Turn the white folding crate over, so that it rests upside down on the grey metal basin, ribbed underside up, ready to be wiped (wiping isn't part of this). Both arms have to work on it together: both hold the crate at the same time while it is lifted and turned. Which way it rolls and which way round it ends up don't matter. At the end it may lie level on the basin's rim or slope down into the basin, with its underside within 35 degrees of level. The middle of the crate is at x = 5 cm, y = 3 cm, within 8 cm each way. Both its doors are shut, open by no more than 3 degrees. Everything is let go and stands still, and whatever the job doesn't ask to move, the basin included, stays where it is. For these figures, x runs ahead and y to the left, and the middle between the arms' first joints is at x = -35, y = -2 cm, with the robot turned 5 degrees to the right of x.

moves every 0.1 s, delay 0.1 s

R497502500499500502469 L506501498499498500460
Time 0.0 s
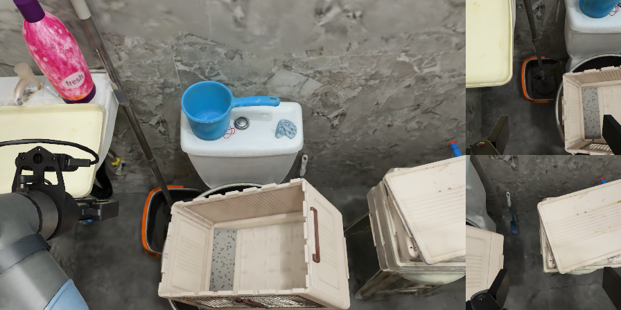C561 R613659303504587549600498494088 L430662312504589546600499495087

R494505501499499503469 L511503496499496499460
R492506501498499504470 L515504495499494499460
R492507501499499504486 L515504496499494499474
R492507501498499504500 L515503496499494499489
R492507501499499504500 L515503495499494498500
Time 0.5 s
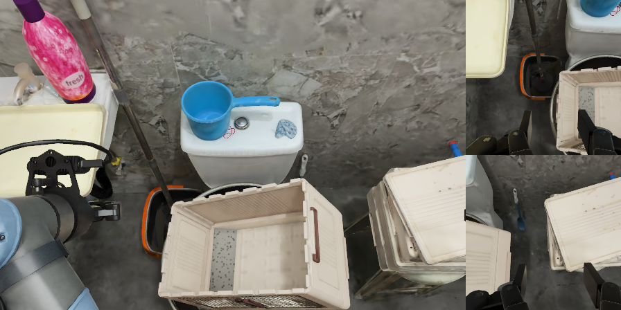C561 R610661303499588547600503495057 L435663310501589545600497502047

R492506501498499504500 L515503495499494498500
R495504500499499503500 L510503497499496499500
R495505501499499503500 L510503497499496500500
R494505501499499503500 L511503496499495499500
R491507501498499504500 L516504495498494499500
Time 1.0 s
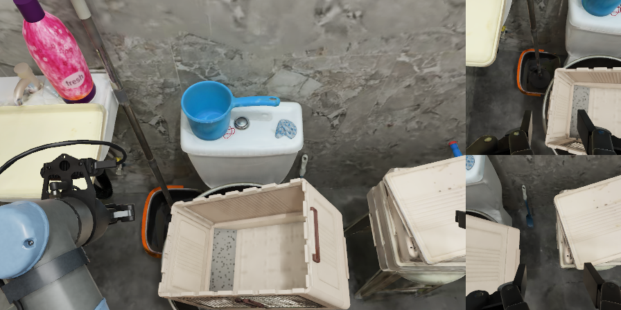C561 R607663304494589545600508497057 L441664308499590543599496510046

R491507501498499504500 L515504495498494499500
R492507501498499505500 L515504495498494499500
R492507501498499505500 L514504495499493499500
R492507501498499504500 L515505496499494499500
R495505500 L510504497499496499500
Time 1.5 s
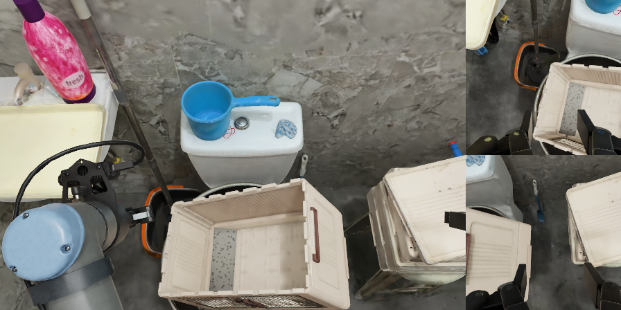C561 R603666304487590542599515498057 L448666306497591541598494520046

R495505500499500502500 L509503497499496499500
R493505500499500504500 L510503496499495499500
R491506501499499505500 L515504496499494499500
R492507501498499505500 L515505496499494498500
R492507501498499504500 L515505495498494498500
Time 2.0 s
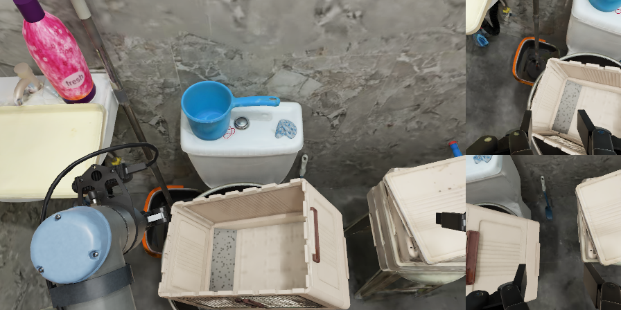C561 R600668304481589541598521499057 L453667304495592539596493528046

R492507501498499504500 L515505495498494499500
R492507501499499504500 L514505495498494499500
R492507501498499504500 L514504496499494499500
R492507501498499504500 L514504496499494499500
R492507501498499504500 L515505495499494499500
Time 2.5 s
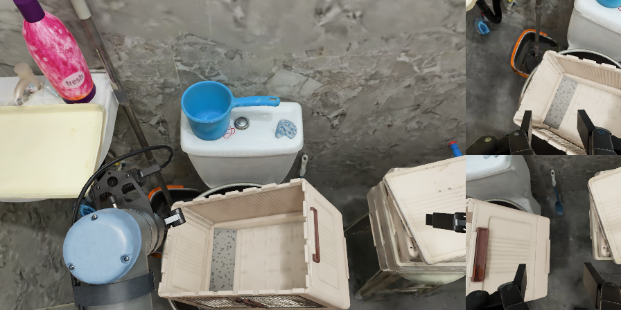C561 R597671305475589538596527500057 L460670302493593536592492538046

R492507501499499504500 L515505495499494499500
R492507501499499504500 L515505495498493498500
R491507501498499505500 L515505495498493498500
R492507500498499505500 L513504496499494499500
R492507500498499504500 L513504496499495499500
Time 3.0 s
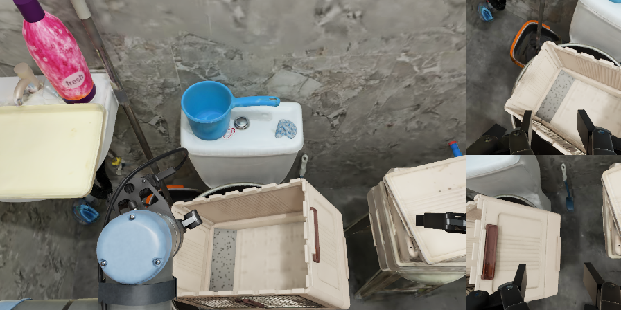C561 R593674305468588535594534501057 L467672300492594533588491547046

R492507501499499504500 L514505496499494499500
R491507501498499504500 L515505495498493498500
R491507501498499505500 L515504495498493499500
R492507501498499504500 L514504495498494499500
R492507501498499504500 L515505495499494499500
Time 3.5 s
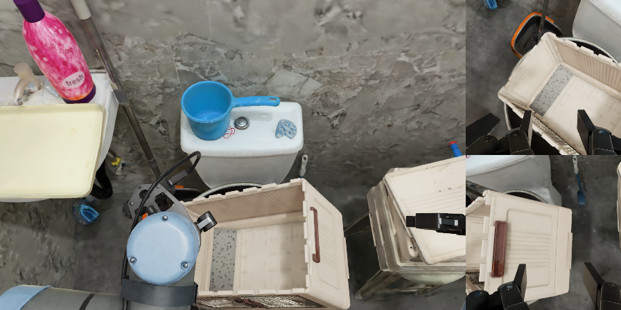C561 R589677305462587532592540501057 L473674298490595530582491556046

R493506501498499504500 L513505495499495499500
R492506500498499504500 L513505495499494499500
R492507501499499504500 L513505495499494499500
R491507501499499504500 L515504495499493498500
R491507501498499505500 L515505495498494498500
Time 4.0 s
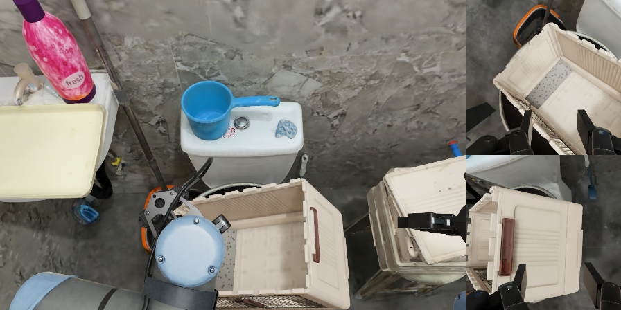C561 R585680306456585530589546502057 L480677295489596527576490564046

R492507500498499505500 L514505496498494499500
R492507501498499505500 L514505495498494499500
R493507501499499504500 L513504496499494499500
R492506501498499504500 L513504495499494499500
R492507500498499504500 L513505496499494499500
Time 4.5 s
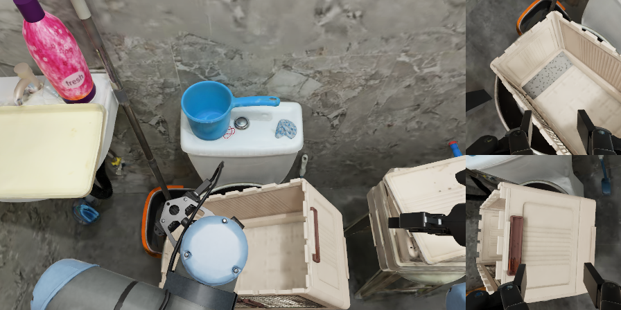C561 R581683306449582527585552502057 L486679293489597524570490571046

R491507501498499504500 L514505495499493499500
R492507501499499504500 L514505495499493498500
R491507501498499505500 L515505495498494499500
R491507500498499505500 L515506495498494498500
R493506500498499504500 L513505496499495499500
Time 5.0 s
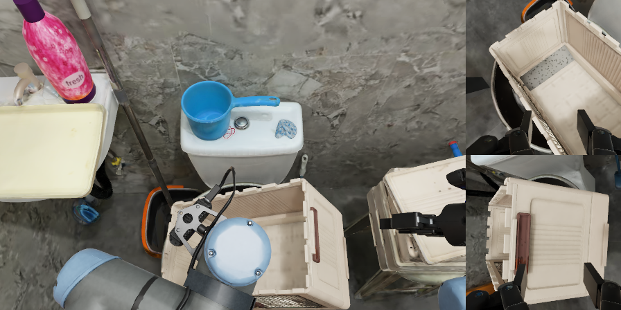C561 R577686307443579523582558502057 L493681291488597520562491578046

R493506501499499503500 L512505495499494499500
R492506501499499504500 L513506495499494499500
R491507501498499505500 L514506495498493498500
R491507500498499505500 L514505495498494498500
R492507501498499504500 L514505495498494499500
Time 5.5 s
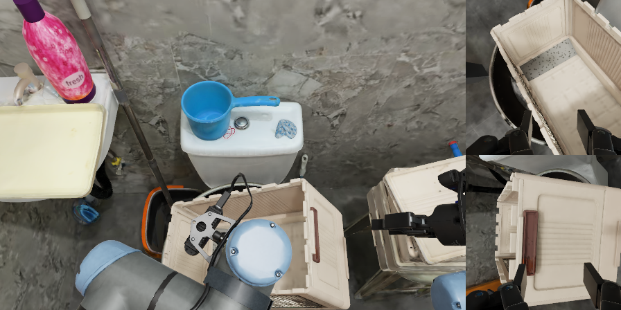C561 R574689307438576521577563502057 L499684288489598517554491584046

R491507501498499504500 L515506495499494499500
R492506501498499504500 L512505496499494499500
R492506500498499504500 L512505496499494499500
R492506500499499504500 L513505495499494499500
R491507501498499505500 L515506495499494498500
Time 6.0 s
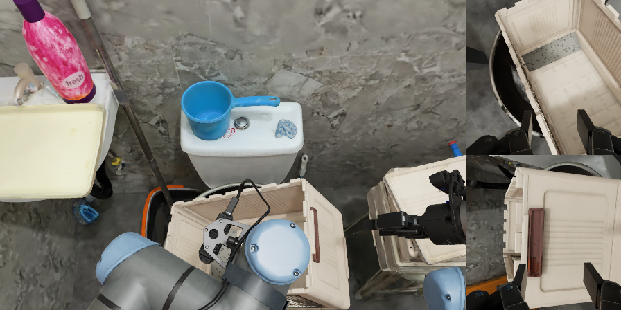C561 R570691307433572518573568501057 L504687286489598514545493589046

R491508501498499505500 L514506495498493498500
R491507501498499505500 L514506495498493498500
R492507500498499504500 L514507495498493499500
R493506500499499504500 L512505496499495499500
R493506500498499504500 L512505496499495499500
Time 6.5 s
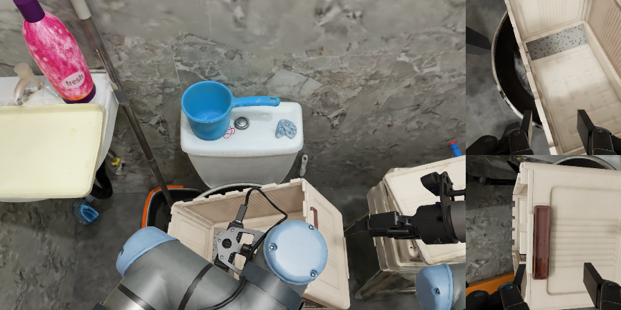C561 R566695308428567515568573501057 L511690284490599510535494593046

R492506501498499504500 L513505495499494499500
R491507501498499504500 L515507495499493498500
R491507501499499504500 L514506495499493498500
R491507500498499505500 L513506495499494498500
R492506500498499504500 L512507495498494499500
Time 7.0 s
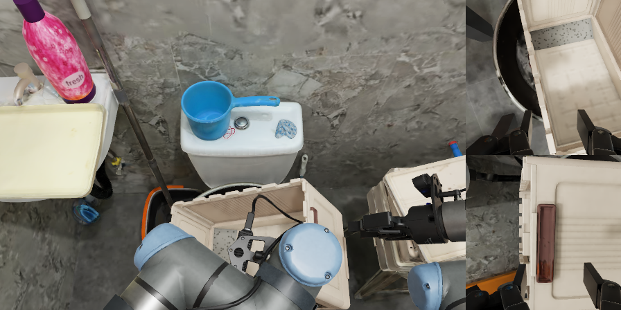C561 R562697308423563512563577500057 L516692281491599508526495597046

R493506500498499504500 L512505496499495499500
R495503500 L508503498499497499500
R496503500499499502500 L507502498499497499500
R496503500499499502500 L506503498499497499500
R495505500499499503500 L508504498499496500500
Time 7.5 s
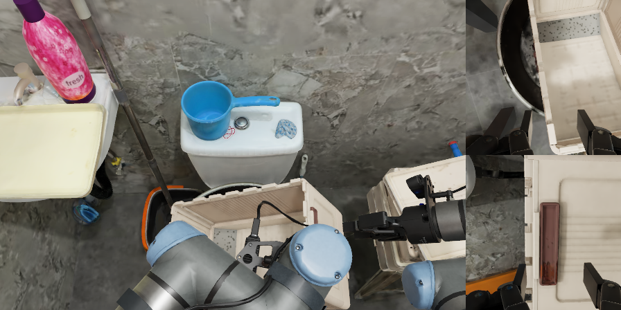C561 R560699308420559510560580499057 L521695280492600505519497598046

R495504500 L507504498500497499500
R495503500499500502500 L507504498499497499500
R495503500 L506503497499497499500
R496503500499499502500 L506503497
R497503500 L505502498500498500500
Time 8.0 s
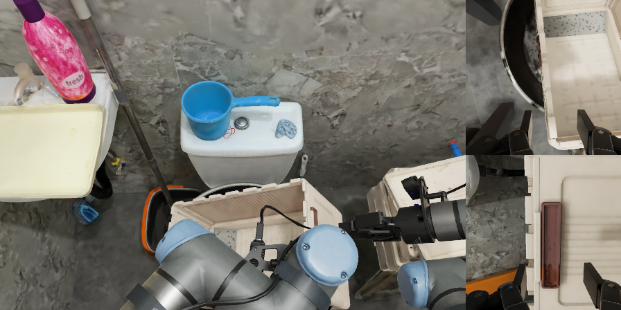C561 R558701308418557508557582498057 L523696279493600503514498599046

R497502500499499502500 L505502499500498499500
R498501501 L504502499
R497502500499500502500 L504502499499498499500
R498502500 L503502499
R498502500 L503502499500498500500
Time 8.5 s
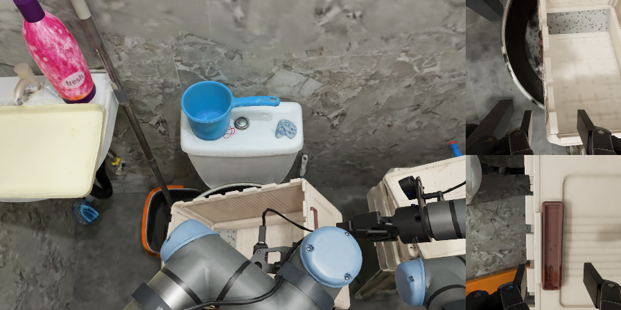C561 R557702309417555507555583498057 L525697278494600503511498599046

R498501500 L503501499
R498502500500500501500 L503501499
R498502500 L502502499499499500500
R498502500499499502500 L502501499
L503501499499498500500
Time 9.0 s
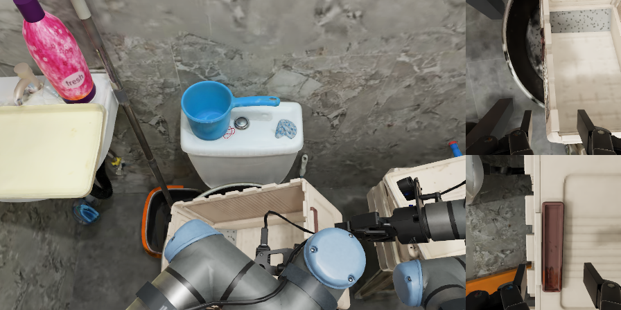C561 R556702309416554507554584498057 L526698278493600502510498600046

R498501500 L503501499
L503501499
R498501500 L503501499500499499500
R499502500500500501500 L503501500
R498502500 L502501500
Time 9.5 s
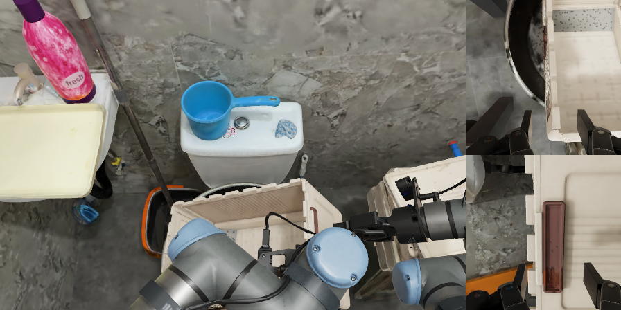C561 R555703309415553506553585498057 L527698277494600502508499600046

hold
hold
hold
hold
R496502501 L501507500
R493504502 L501513501
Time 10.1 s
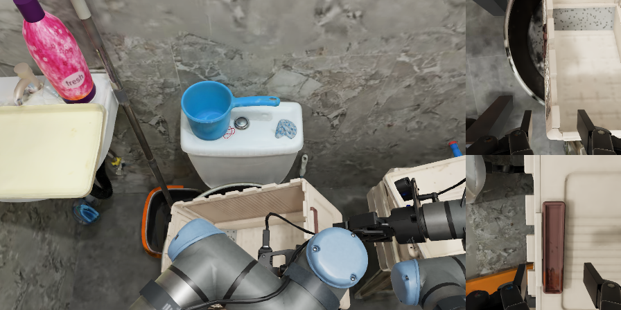C561 R555703309415552506552585498057 L528699277494600502507499600046

R490506502 L500516501
R490506502 L500516502499499500500
R490506502 L499516502
R492504502499500500500 L500513502
R494504501 L499512501
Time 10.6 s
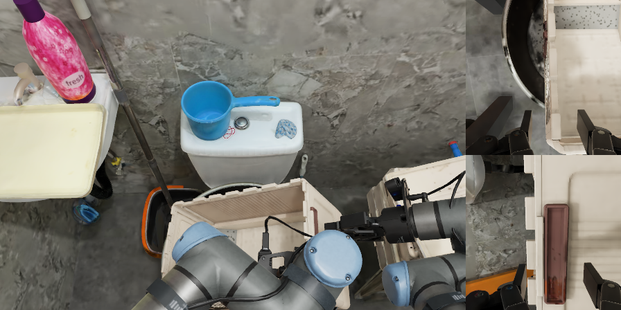C561 R551705310415552506552585498057 L528706278494600501506500600046

R494504501 L499511501
R494504501 L499512501
R494504501 L499510501
R495503501 L499510501
R496503501 L499509500
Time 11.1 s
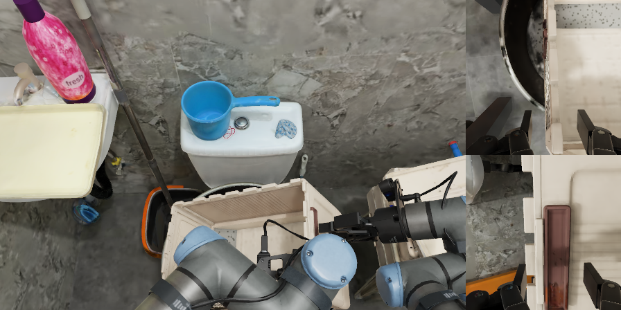C561 R548707310415552506552585497057 L528711278494600501506500600046

R496503500 L499508500
R496503500 L499507500
R496502500 L500506501
R497502500 L500506501
R498502500 L500505501
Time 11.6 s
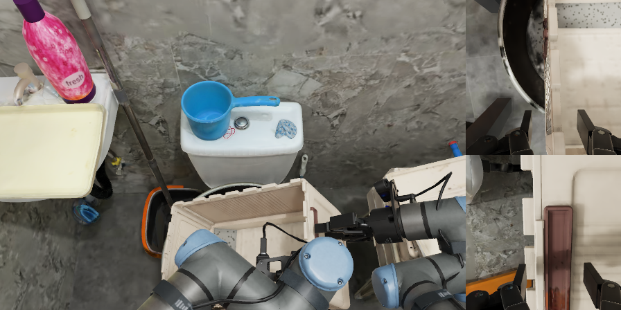C561 R546708310415552506552585497057 L528714278494600501506500600046

R498502500 L499505500
R498502501 L499504500
R498502501 L499504500
R498502500 L500503501
L500503501
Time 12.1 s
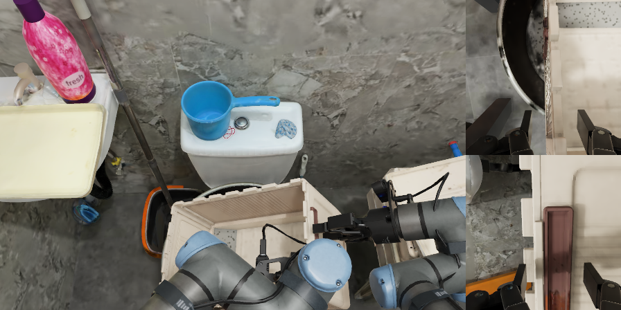C561 R545709310415552506552585497057 L527716278494600501506500600046

R499501500 L499503501
R499501501 L499503500
R498501501 L499503501
R498501500 L500503501
L500503501
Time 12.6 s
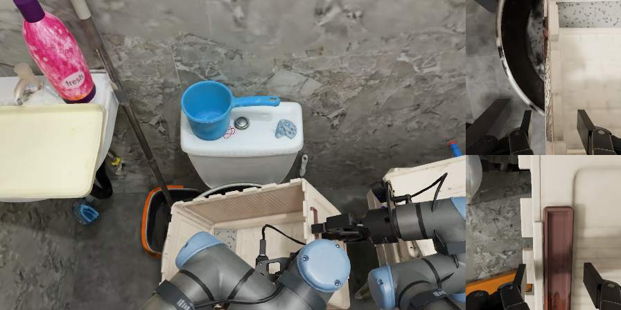C561 R544709310415552506552585497057 L527717278494600501506500600046

R499501500 L500503500
R498501500 L499502500
R498501500 L499503500
R498501500 L499503500
hold
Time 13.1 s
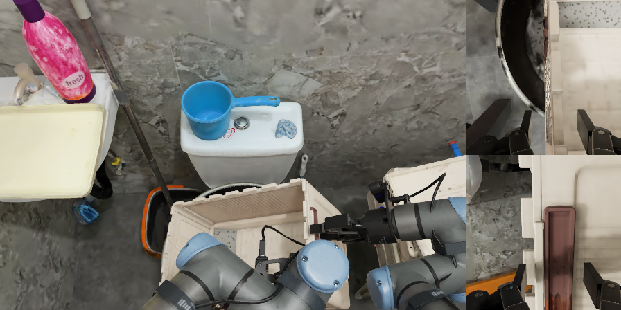C561 R544709310415552506552585497057 L527719278494600501506500600046

hold
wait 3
R499501500
R499501500
R498501500
R498501500
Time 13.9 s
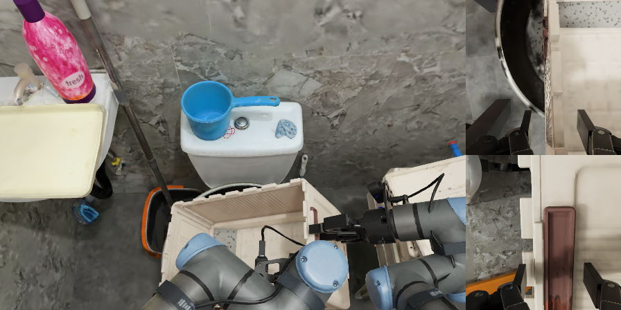C561 R543710310415552506552585497057 L527719278494600501506500600046

R498502500
R498502500
R498501501
R500500500
R500500500
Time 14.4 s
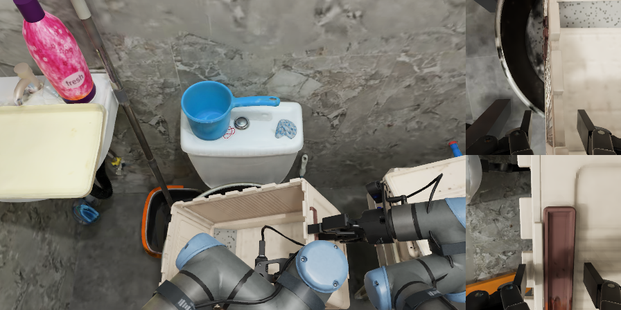C561 R542710310415552506552585497057 L527719278494600501506500600046

R501499500
R501498500
R501497500
R501497500
R501497501
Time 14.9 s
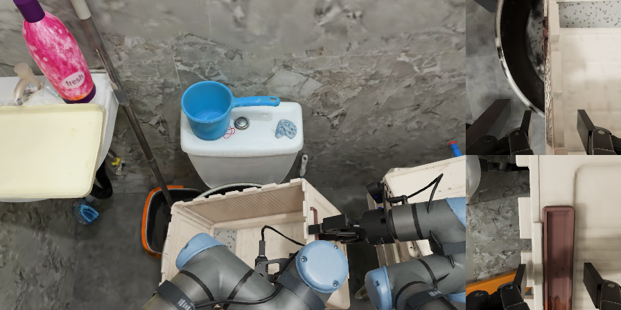C561 R543710310415553505552585497057 L527719278494600501506500600046

R502497501
R502497501
R501497500
R500498501
R500498501
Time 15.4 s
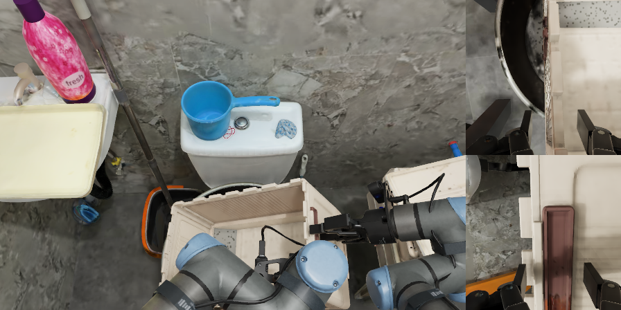C561 R543710310415552505552585497057 L527719278494600501506500600046

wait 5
R500500500500500500460 L500500500500500500460
R500500500500500500460 L500500500500500500460
R500500500500500500460 L500500500500500500460
R500500500500500500460 L500500500500500500470
R500500500500500500463 L500500500500500500485
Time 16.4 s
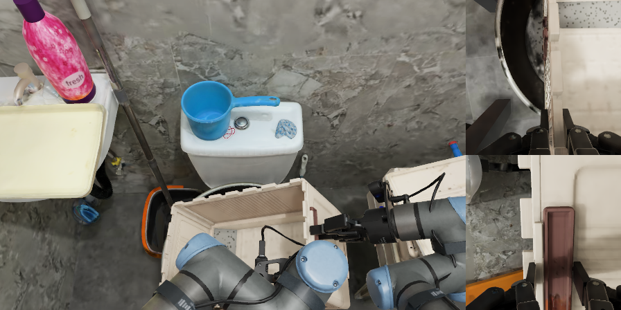C561 R543709310415552506552585497038 L527719278494600501506500600012

R500500500500500500463 L500500500500500500490
R500500500500500500463 L500500500500500500490
L500500500500500500490
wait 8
R497496500500500499490 L498497500500500499490
R494492500500500498490 L495493500500500497490
R490486500500500496490 L491488501500500495490
R488482501500500495490 L490485501500500494490
R487475501500500493490 L489478501500500493490
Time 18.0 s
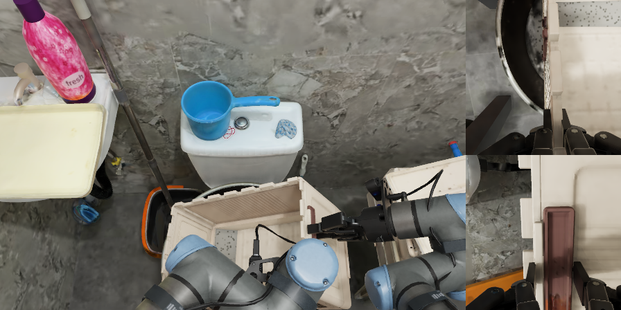C561 R541706310417555505555583497038 L525716278498600500506500600009

R486469501500500492490 L490473501500500492490
R492461500500500491490 L495465500500500491490
R497456499500501490490 L500461500499501491490
R505450497500501490490 L508454498499501491490
R509449497500501491490 L512452497499501491490
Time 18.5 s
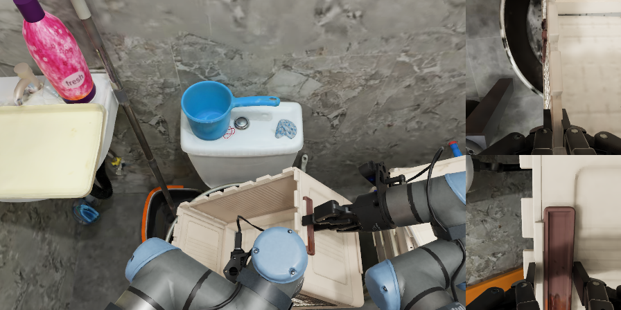C561 R538690310425566505566575495038 L523702278512599499507500600009

R515447495500501492490 L518449496500501491490
R518446495500501493490 L520449496500502492490
R525447493500501493490 L526449495500502493490
R529448493499502494490 L530450495500502494490
R535451492499502495490 L536452493500501495490
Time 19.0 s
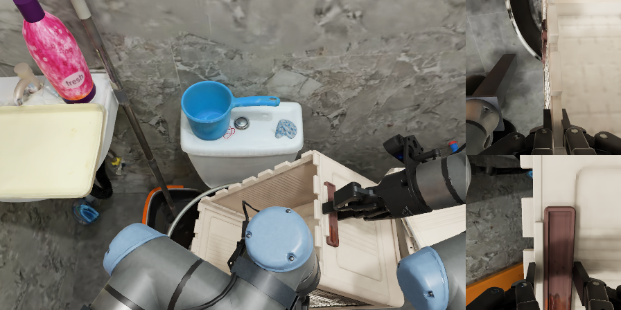C561 R546666308434575506575566493038 L532680276524597497509500600009

R537451492500502496490 L537452493500501496490
R543458491500501497490 L544458492500501496490
R547463491500501497490 L547463492500502496490
R537478493 L538479494500501497490
R524489496 L525489497
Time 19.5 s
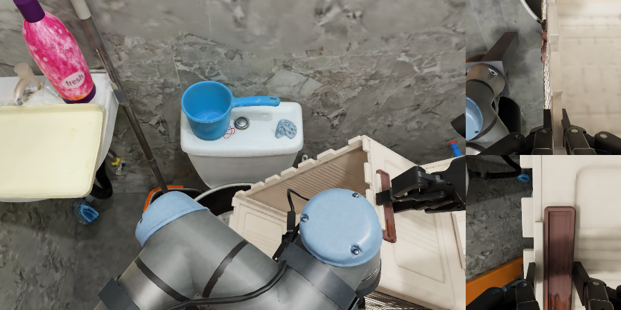C561 R565647304439579507579561491038 L551661273530595496511500599009

R515497497500500499490 L516497498
R516496497 L516496498
R515497497 L516496498
R515497498 L516496498500501499490
R515497498 L516496499
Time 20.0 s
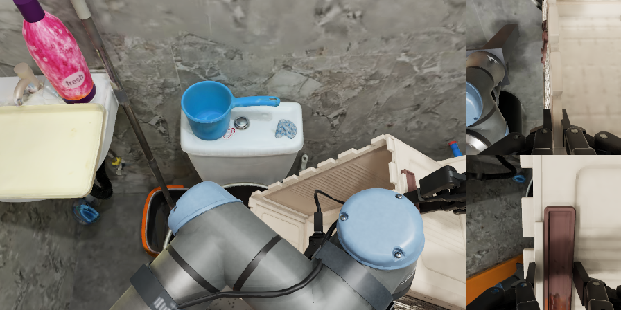C561 R573645303441580507579560490038 L559659271531595496512500599009

R513497498 L514496499
R513499498500500499490 L514499499
R513501498500500498490 L514501499501500498490
R515502498500500497490 L516502498
R514502497 L516502498500500497490
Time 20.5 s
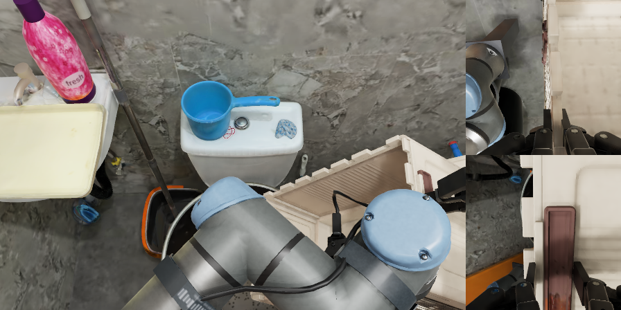C561 R580645302442581507580559490038 L566659270533594496512500599009

R515502498500500498490 L517502498
R515502498500500498490 L517502499500500497490
R514502498499500498490 L515502499
R503504499499500497490 L505504500500500497490
R493507501499500497490 L495506501500500497490
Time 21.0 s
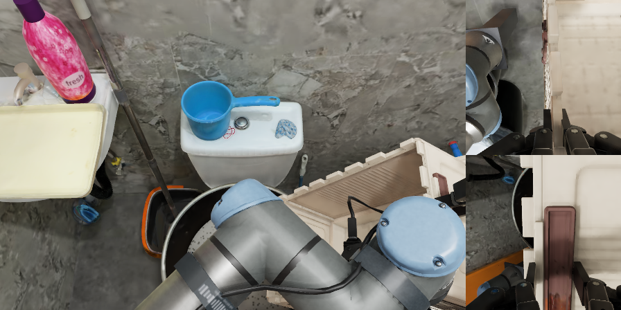C561 R586646301445583507582556490038 L573661269536593495513500599009

R485508502500500496490 L488508502500500496490
R485508501500500497490 L488507501500500496490
R485508501500500496490 L488507501499500495490
R486508501500500496490 L488507502499500496490
R486508502500500496490 L488508502500500496490
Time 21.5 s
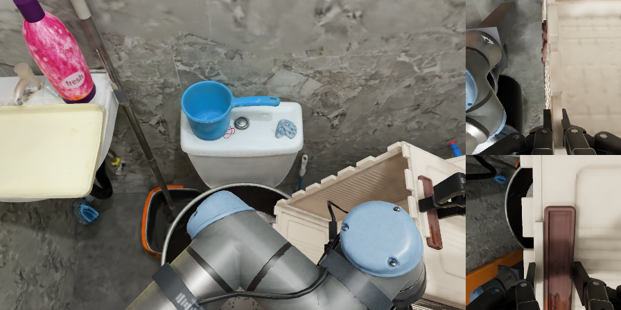C561 R580649302450586506585551489038 L568665270541591494513501599009

R487507501500500497490 L489508502500500496490
R486505501499500497490 L488505502500499496490
R485502501499500496490 L487502502500500496490
R483501502499500496490 L486501502500500496490
R483501502500500496490 L486500503500500496490
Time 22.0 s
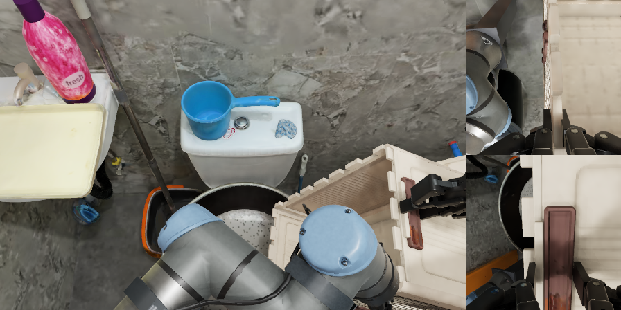C561 R574652303455589505588545489038 L562668271547588494512501599009

R483501502500500497490 L486500502500500496490
R484501502500500496490 L486500502500500496490
R484501502500500496490 L486501502500500496490
R484501502500500496490 L487501503500500496490
R489500501 L491500502
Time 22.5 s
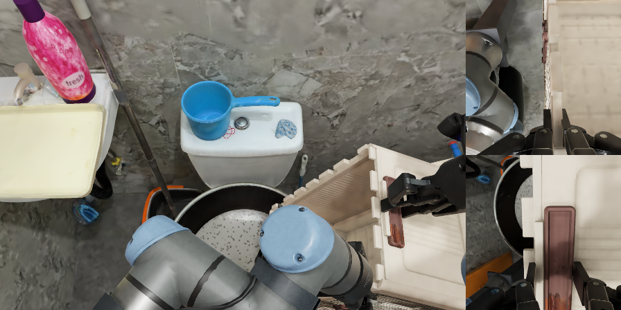C561 R566653303460592505591540488038 L556669271552585493513501599009

R489500501499500498490 L491499502500500497490
R487500502499500497490 L490499502500499497490
R483500502499500496490 L486500502500499496490
R484500502500500496490 L486500502500500496490
R484500502500500496490 L486500502500500496490
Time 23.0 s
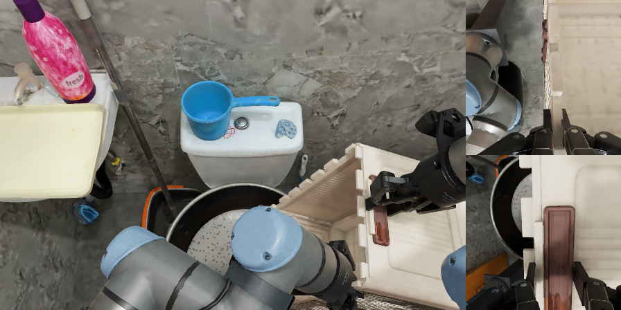C561 R560653304465594505593535488038 L551669272556583493512501599009

R484501502500499496490 L487500502500500496490
R484501502499499496490 L487501502500500496490
R484501502499500496490 L487501502500500496490
R489501501 L490500501
R489501501500500497490 L490500501500500497490
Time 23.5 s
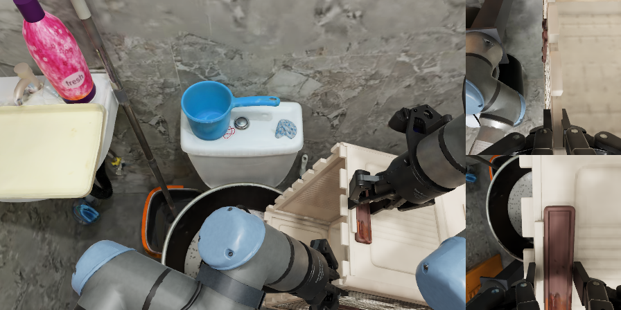C561 R553653305471596504595530488038 L545670273561579492512500599009

R487502501500500497490 L490501501500500497490
R484502502499500496490 L486502502500500496490
R484503502499500496490 L487502502500500496490
R484503502499500496490 L486502502500500496490
R484503502500499496490 L487502502500500496490
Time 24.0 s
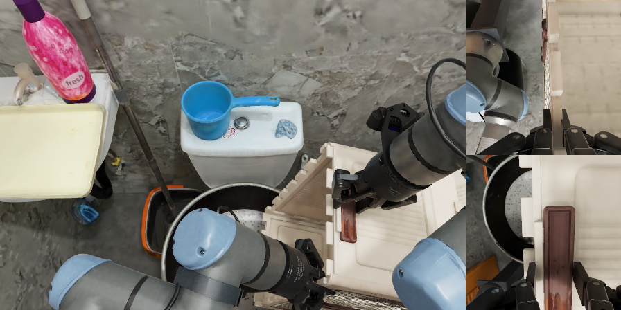C561 R547654306476597503596525488038 L539671274565575492512500599009

R484503502499500496490 L487502502500500496490
R484503502499500496490 L487502502499500496490
R489502501 L490501501
R489502501500500497490 L491502501500500497490
R488503501500500497490 L490503501500500497490
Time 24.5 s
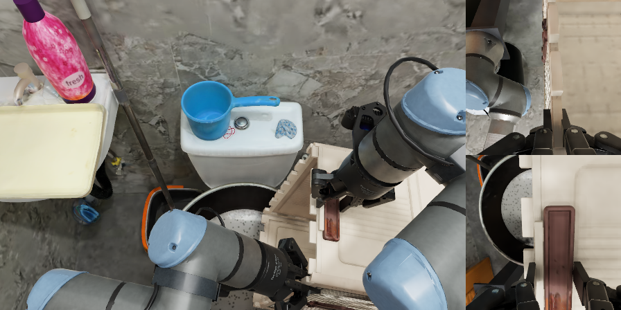C561 R541655307481598502597519487038 L534672274569572491512501599009

R484504502500500496490 L487504502500500496490
R484504502499500496490 L487504501500500496490
R484505502499499496490 L487504501500500496490
R484505502499499496490 L487504501500500496490
R485505502500500496490 L487504502499500496490
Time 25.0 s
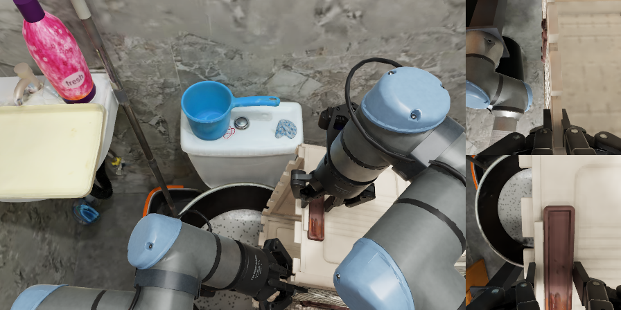C561 R534657308486599502598514488038 L528674275573567491512500599009

R485504502500500495490 L487504502500500496490
R490503501500500497490 L491502501
R490504501499500497490 L491503501500500498490
R489505501499500497490 L490504501499500497490
R485506502499500495490 L487505502499500496490
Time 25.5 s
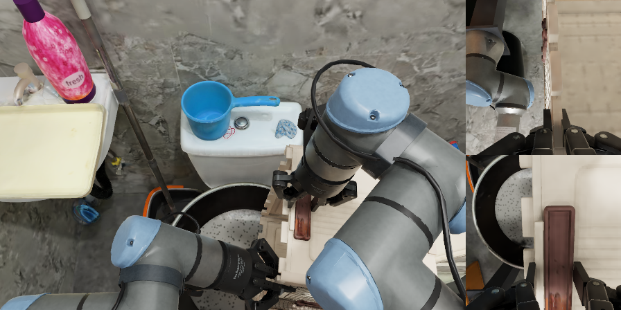C561 R528658308491600501599509488038 L523675276577563490512500599009

R485506502500500496490 L487505501500500496490
R485506502500500496490 L487505502500500497490
R485506502500500496490 L487505502500500497490
R485506502499500495490 L487505502500500496490
R485506502499500495490 L488506501500500496490
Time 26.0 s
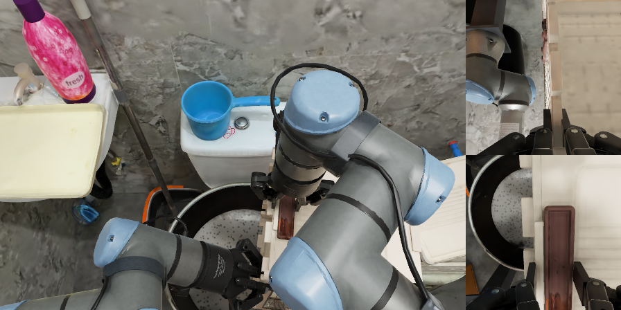C561 R521661309498600501599502487038 L517678276580559490512500599009

R490504501499500497490 L492504501
R490504501500500497490 L492503501500500498490
R488504501500500497490 L490504501499500497490
R485506502500500496490 L487505502499500496490
R485506502499500496490 L487505502499500496490
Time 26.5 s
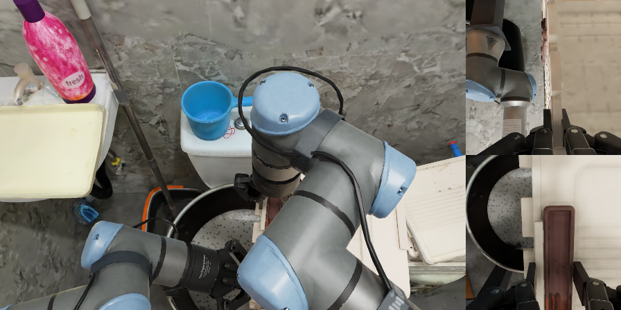C561 R516663310503600500599497487038 L513680277583554490512500599009

R485505502499500496490 L487505502500500496490
R485505501499500496490 L487505501500500496490
R485505501500500496490 L487505501500500497490
R485505502500500496490 L487505502499500497490
R489504502500500497490 L491504502
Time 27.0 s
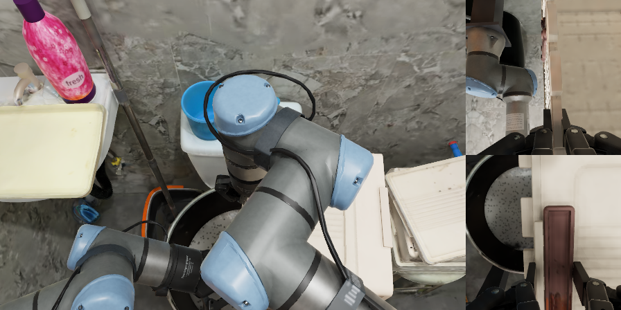C561 R509665311509600499599491487038 L507682278587549489512500599009

R490505501500500497490 L491504501500500497490
R489505501500500497490 L490505501500500497490
R485507501499499496490 L487507501500500496490
R486507502499500496490 L488507502499500496490
R486507501499500496490 L488507501500500496490
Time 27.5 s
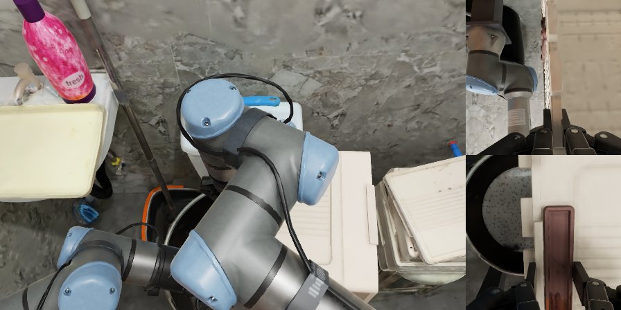C561 R503667312514599498598486487038 L502684278589544489512500599009

R486507501500500496490 L488507501499501497490
R485507501500499495490 L487507501500500497490
R486507502500500495490 L487507501499500496490
R490505501500500497490 L491504501
R491505501500500497490 L492505501500501497490
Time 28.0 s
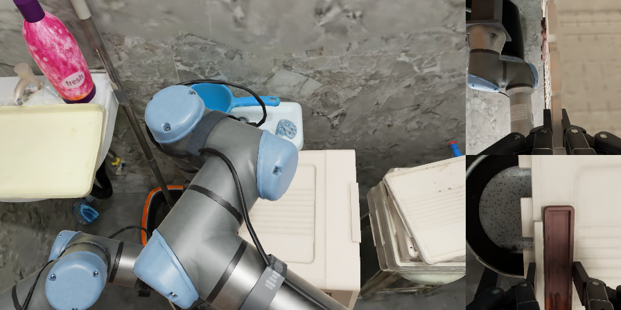C561 R496670312520598498597480488038 L496687279592539489512500599009

R490506501499500497490 L491506501500501498490
R487509502499500496490 L488508501500500497490
R487509501499500496490 L489508501499500497490
R487509501500500496490 L489508501499500496490
R487509502500500495490 L489508501499500496490
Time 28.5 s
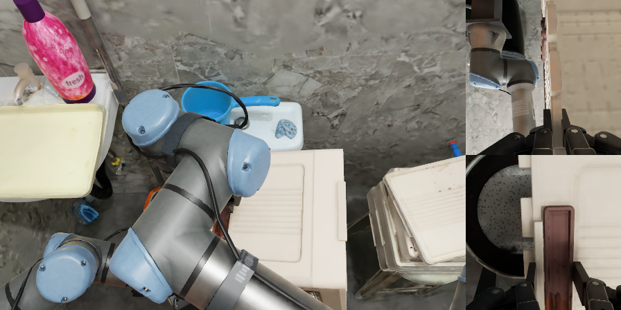C561 R491673313525597497596475488038 L492690280593534489512500599009

R486509501499500496490 L488508501500500496490
R487508501499500496490 L488508501500500496490
R491506501 L492506501
R492506501500500497490 L493506500500500498490
R492506501500500497490 L493506501500501498490
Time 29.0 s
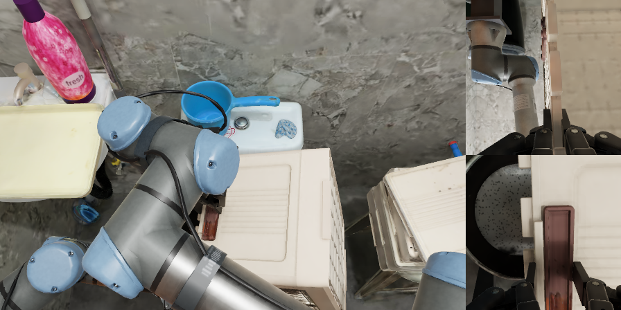C561 R486677314530595496595470488038 L487693280595528489512500599009

R491507501500500496490 L492507501
R492507501500500497490 L493506501499500498490
R493506500500499497490 L494506500500500498490
R494506500 L494505500
R495505500499500498490 L495505500500500498490
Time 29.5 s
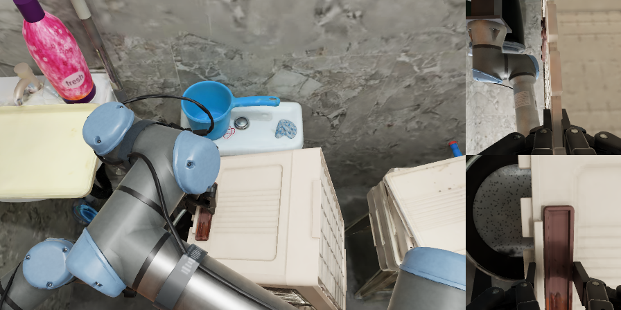C561 R482680314534594496593466488038 L484695281596525488512500599009

R495505500499500498490 L495505500
R496504500 L496504500
R496504500500500498490 L496504500500501499490
R497504501 L496504500
R497504500500500498490 L496504500
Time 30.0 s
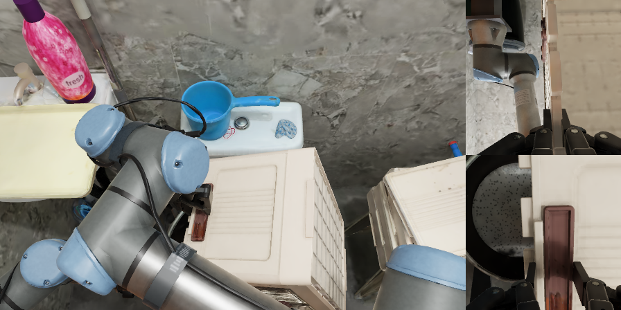C561 R480681314536593495593464488038 L482697281597523488512500599009

R497503500 L497503500500500499490
R498503500 L497503500
R498502500500500498490 L498502500
R498502500 L498502500
R498502500 L498502500
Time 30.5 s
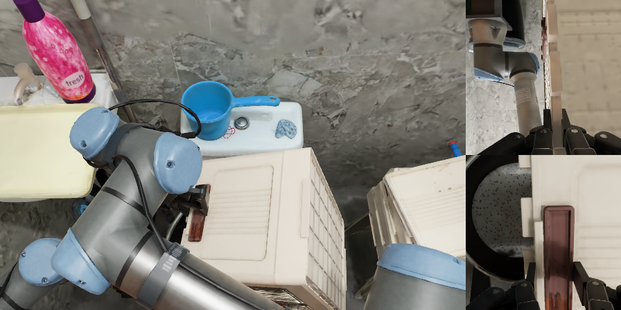C561 R478683315537593495592462488038 L481698281597521488512500599009

R498502500 L498502500
R498502500 L498502500500500499490
R498502500500500499490 L498502500
R498502500 L498502500
R498502500500500498490 L498502500
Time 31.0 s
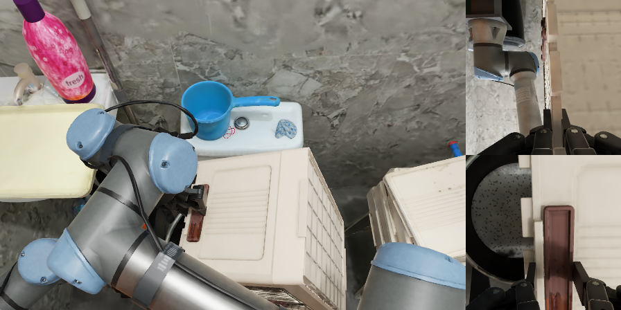C561 R477683315538592495592462488038 L480699281597520488512500599009

R498502500 L498502500
R498502500 L498502500500500499490
R498502500 L498502499
R499502500 L498501500
L499501500
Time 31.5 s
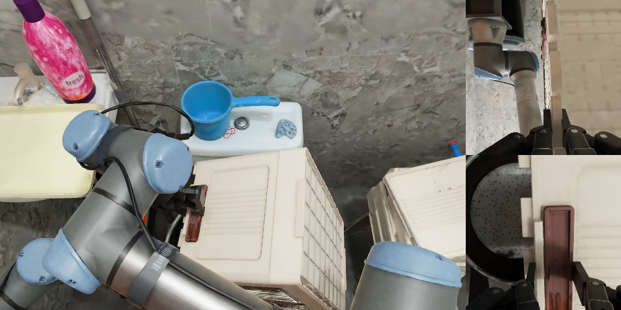C561 R476684315539592495591461488038 L480699281597519488512500599009

hold
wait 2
R498495500500500499522
R496489500500500499522
R495488501500500499522
R501489500500500500516
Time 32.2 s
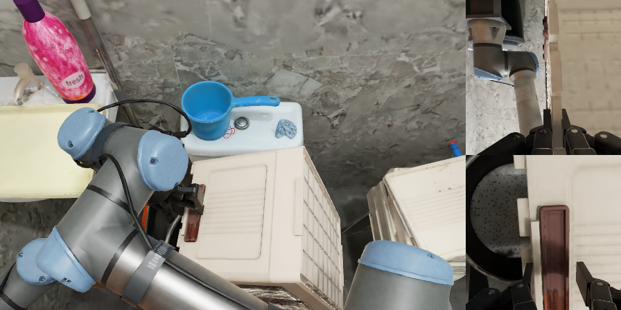C561 R475682315540592495591460488050 L479700281597519488512500599010

R506491499
R510488499500499501500
R511487499
R511487499
R511487499
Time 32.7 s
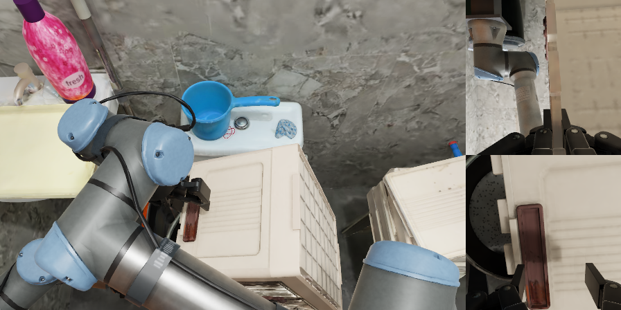C561 R478677315539592495591461489060 L479700281597519488512500599010

R511487499500500501500
R511486499
R508491499
R508492499 L496504500500501498490
R509490500500500501500 L492508500500501497490
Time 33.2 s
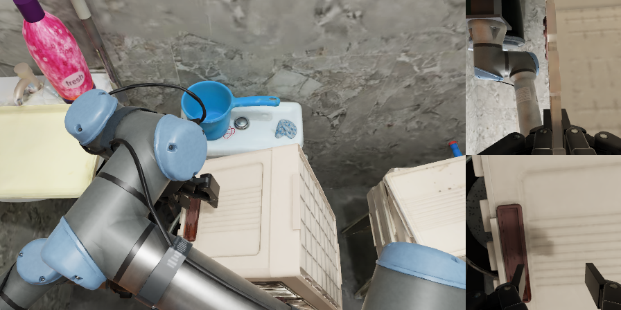C561 R482672314538592495592461489060 L479700281597519488512500599010

R512488499 L489511501500500496490
R512488499 L489512501499500496490
R512488498500500501500 L489512501499500496490
R512488499 L489512501499500496490
R512488499 L489511501500500496490
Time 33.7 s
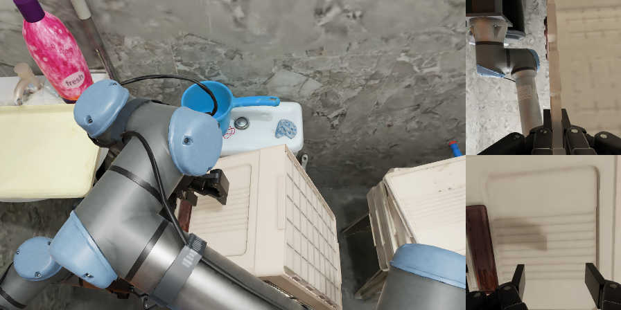C561 R487666314537593495592463488060 L475705282598513488512500599010

R512489499 L488511501500500495490
R509491499 L492508501500500497490
R510492499500500501500 L492509501500500497490
R512493499 L492510501499500497490
R515492499 L490513501499500496490
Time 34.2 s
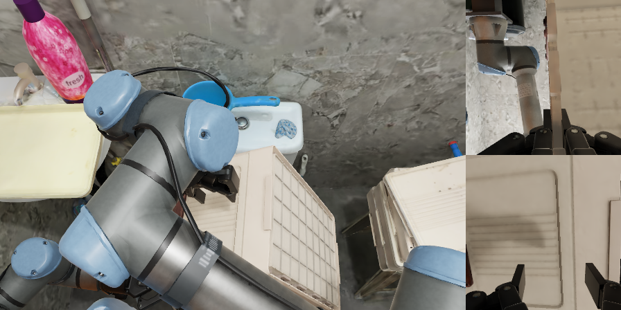C561 R492662314536593495592463488060 L470709282599507488512500599010

R515493499500500501500 L490512501499500496490
R515493499 L490513501500500496490
R515493499 L490513501500500496490
R515493499500500501500 L490512501500500496490
R516493499 L490512501500500496490
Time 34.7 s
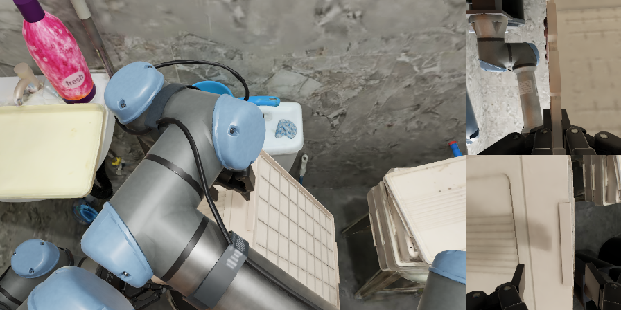C561 R498659313535594495593465488060 L466715283599500488512500599010

R511495499 L492508501
R511497498 L493509501500500497490
R513498498500500501500 L493511501499500497490
R517497499 L491514501499500496490
R516497499 L491514501499500496490
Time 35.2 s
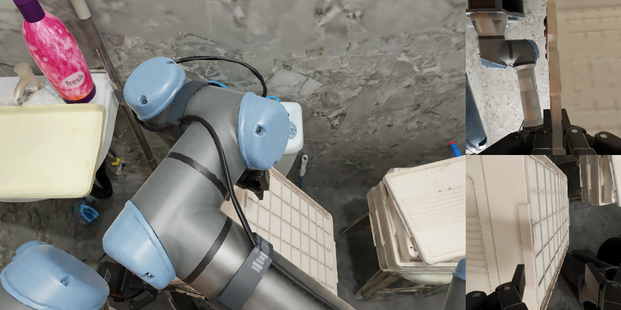C561 R504657313534594495593466488060 L462720283599495488512500599010

R516497498 L491513501500500496490
R516497498500500501500 L491513501500500496490
R517497499 L491513501500500496490
R517498499 L491514502500500496490
R511498499 L494510501
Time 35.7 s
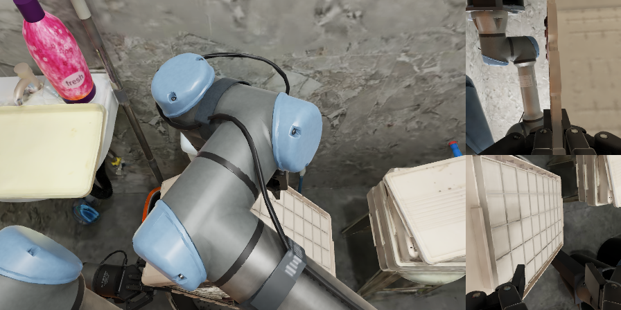C561 R512656312533594495594467488060 L458726284599488488513500599009

R511499499500499501500 L494510501500500497490
R513499499 L494511501499500497490
R517499498 L492514501499500496490
R517499498 L493514501499500496490
R516500498500500501500 L493515501500499496490
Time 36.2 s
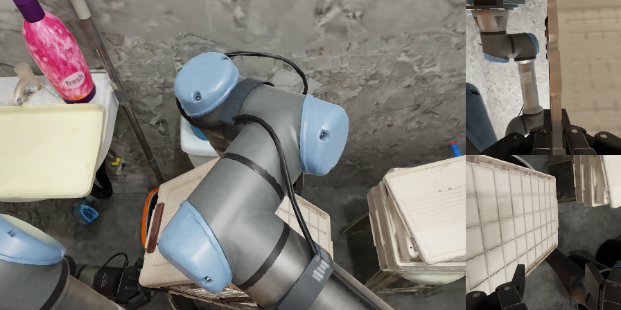C561 R518655311532595495594468489060 L456731284598483487513500599009

R517500499 L493515501500499496490
R516500499 L493515502500500496490
R516499499 L493514502499500496490
R511499499 L495510501
R512500499500500501500 L496510501499500497490
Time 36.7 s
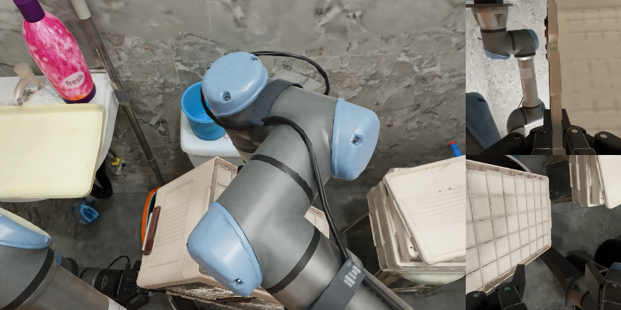C561 R525655311531595495594469489060 L453738284596477488513500599009

R513501499 L495512501500500497490
R517500498 L495515501500500496490
R516500498 L495516501500499496490
R517500498500500501500 L495516501499500496490
R516500499 L495516501499500496490
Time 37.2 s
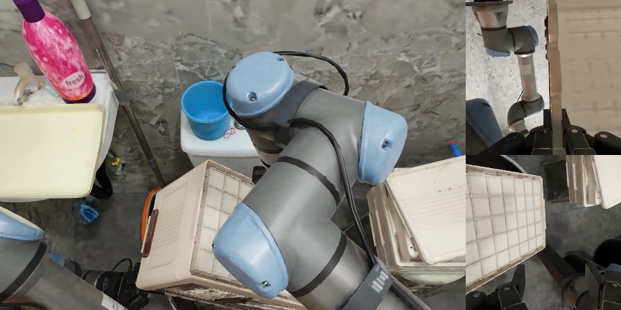C561 R531655310530595495595470488060 L450744284595471488513500599009

R516500498 L495515501499500496490
R515500498500500501500 L495515501500500495490
R512500499 L496510501500500497490
R511500499 L497510501500500497490
R510501499 L498509500499500497490
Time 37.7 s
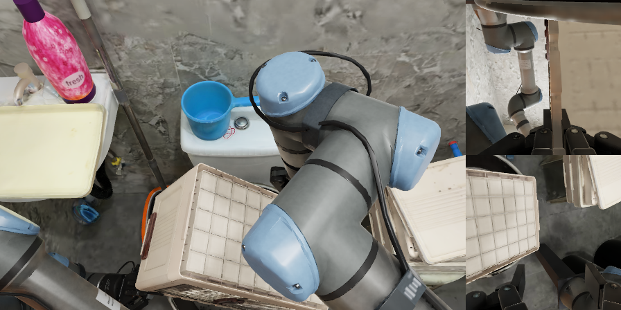C561 R538655310528596495595471488060 L448750285593465488513500599009

R512501499 L498512500499500497490
R511500499 L498510501499499497490
R510500499500500501500 L498509501
R509500499 L498508501500499498490
R508501499 L498507501
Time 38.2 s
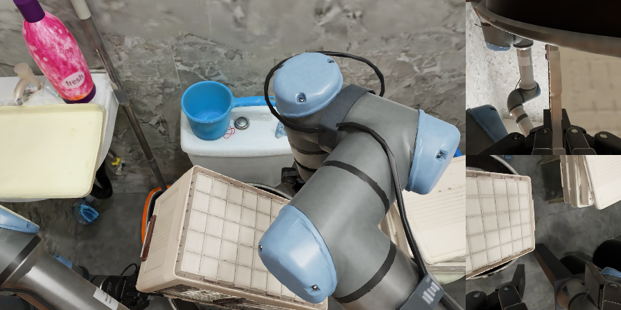C561 R542655309528596495595472488060 L447755285592461489512500599009

R507500499 L498508501500500498490
R507500499 L499506501
R507500500 L499506500500500498490
R506501499 L500504500
R505501500 L499505500500500498490
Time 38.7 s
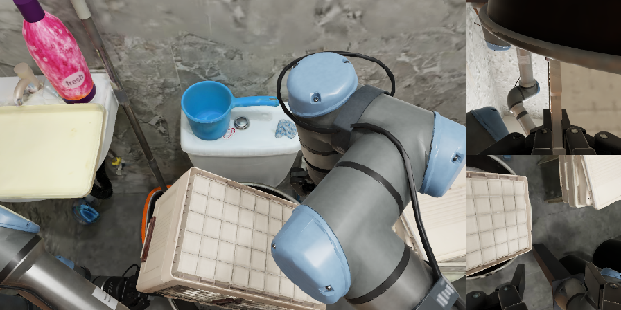C561 R545655309527596495595472488060 L447758285591459489512500599009

R504500499 L499504501
R504500500 L499504501
R504500500 L500502501499500499490
R504501500500500501500 L500503500
R504501499 L500503500
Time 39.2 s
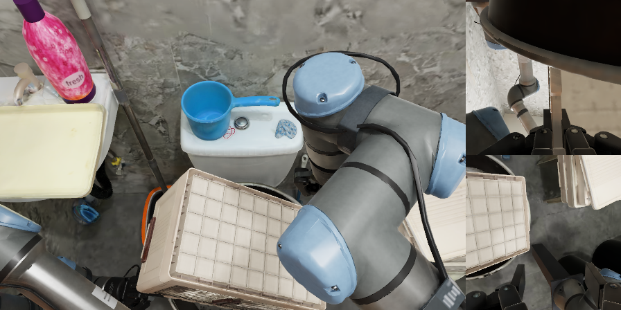C561 R547655309527596495595473488060 L446759285590458489512500599009

R503501499 L500503500
R503500499 L499503501500500499490
R503500500 L499503501
R503500500 L499502501
R503501499 L500502500
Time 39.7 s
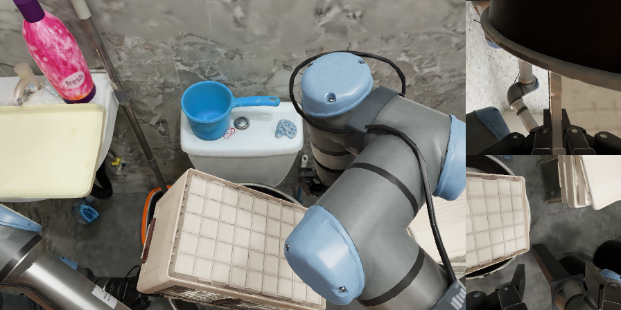C561 R548655309526596495596474488060 L446761285589457489513500599009

R503501499 L499503500500500499490
R504500499 L499503500
R504500500 L499503500
R503500500
hold
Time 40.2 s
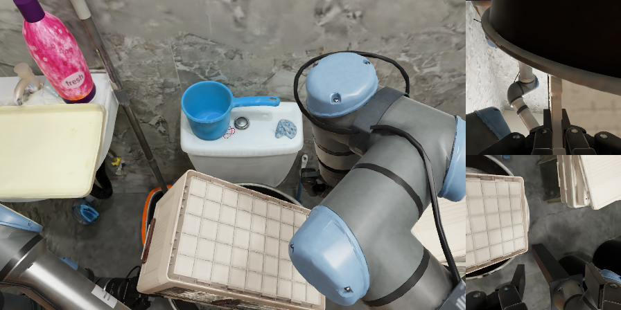C561 R550655309526596495596474488060 L446762285589456489513500599009

hold
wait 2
L500501501500500500525
L500501501500500500525
L500501500500500500525
L500500500500500500517
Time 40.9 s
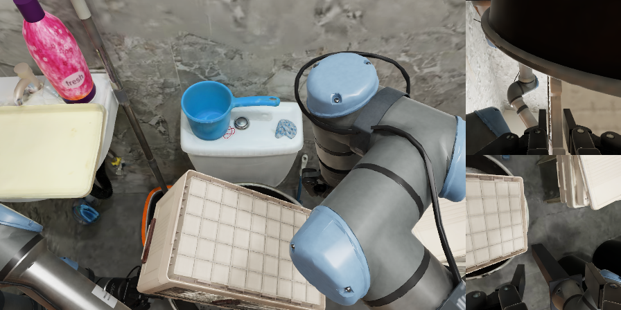C561 R550655309526596495596473488060 L446762285589456489513500599024

hold
hold
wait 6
L495502501
L489505501
L485507501
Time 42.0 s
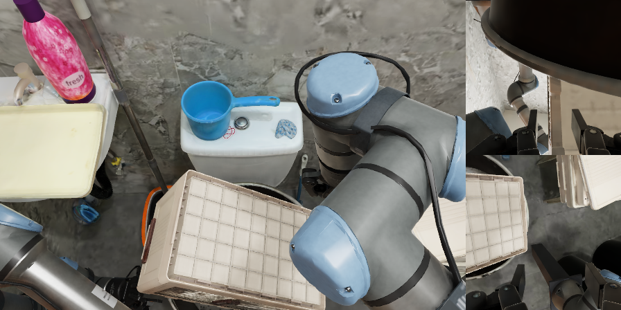C561 R550655309526596495596473488060 L445762285589456489513500599035

L485508501
L486507502
L485507502
L489505501
L489506501
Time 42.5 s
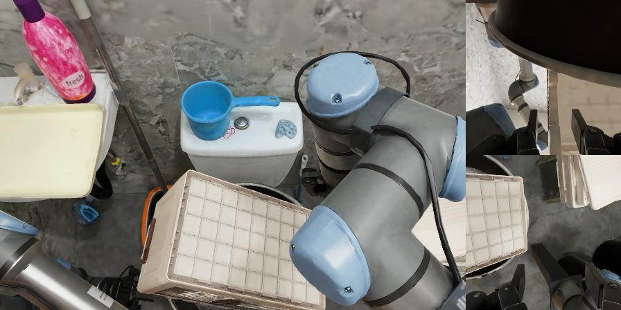C561 R550655309526596495596473488060 L438766286589456489513500599035

L488506501
L485507501
L485507501
L485508501
L485508502
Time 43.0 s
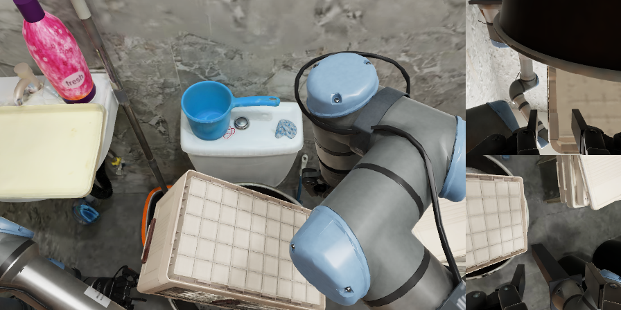C561 R550655309526596495596473488060 L433769287589456489513500599035

L486507501
L487506501
L478485502
L467464504
L474468503
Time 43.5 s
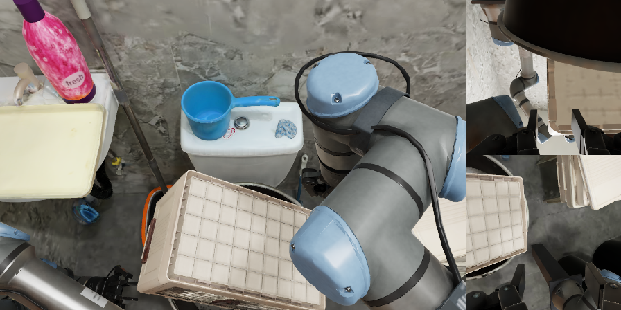C561 R550655309526596495596473488060 L425768288589455489513500599035

L489487501
hold
hold
hold
hold
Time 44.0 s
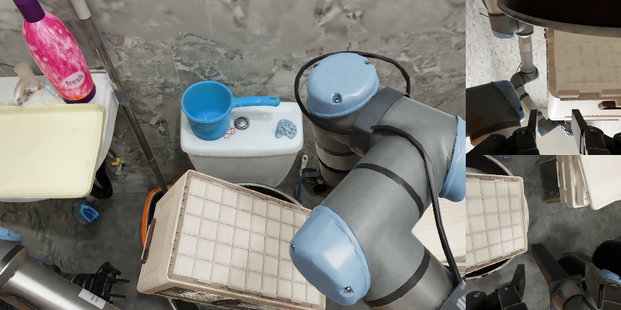C561 R550655309526596495596473488060 L420762288589456489513500599035

hold
hold
hold
hold
hold
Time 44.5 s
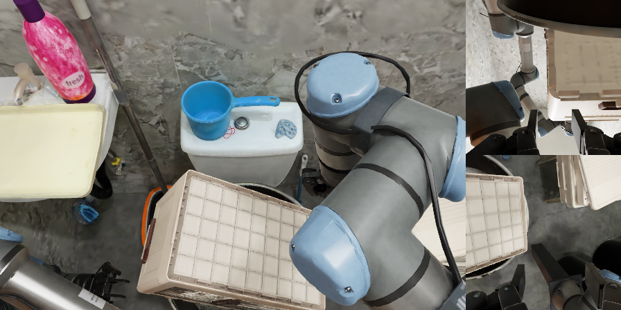C561 R550655309526596495596473488060 L420762288589456489513500599035

hold
hold
hold
hold
hold
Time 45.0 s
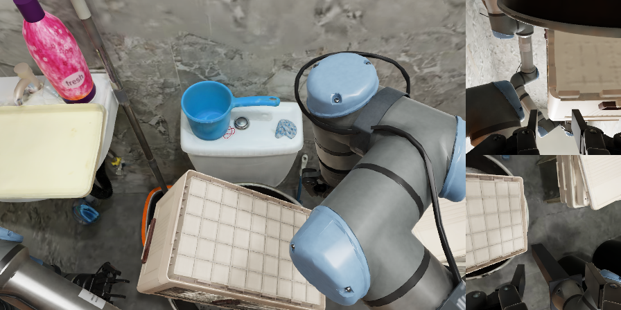C561 R550655309526596495596473488060 L420762288589456489513500599035

done
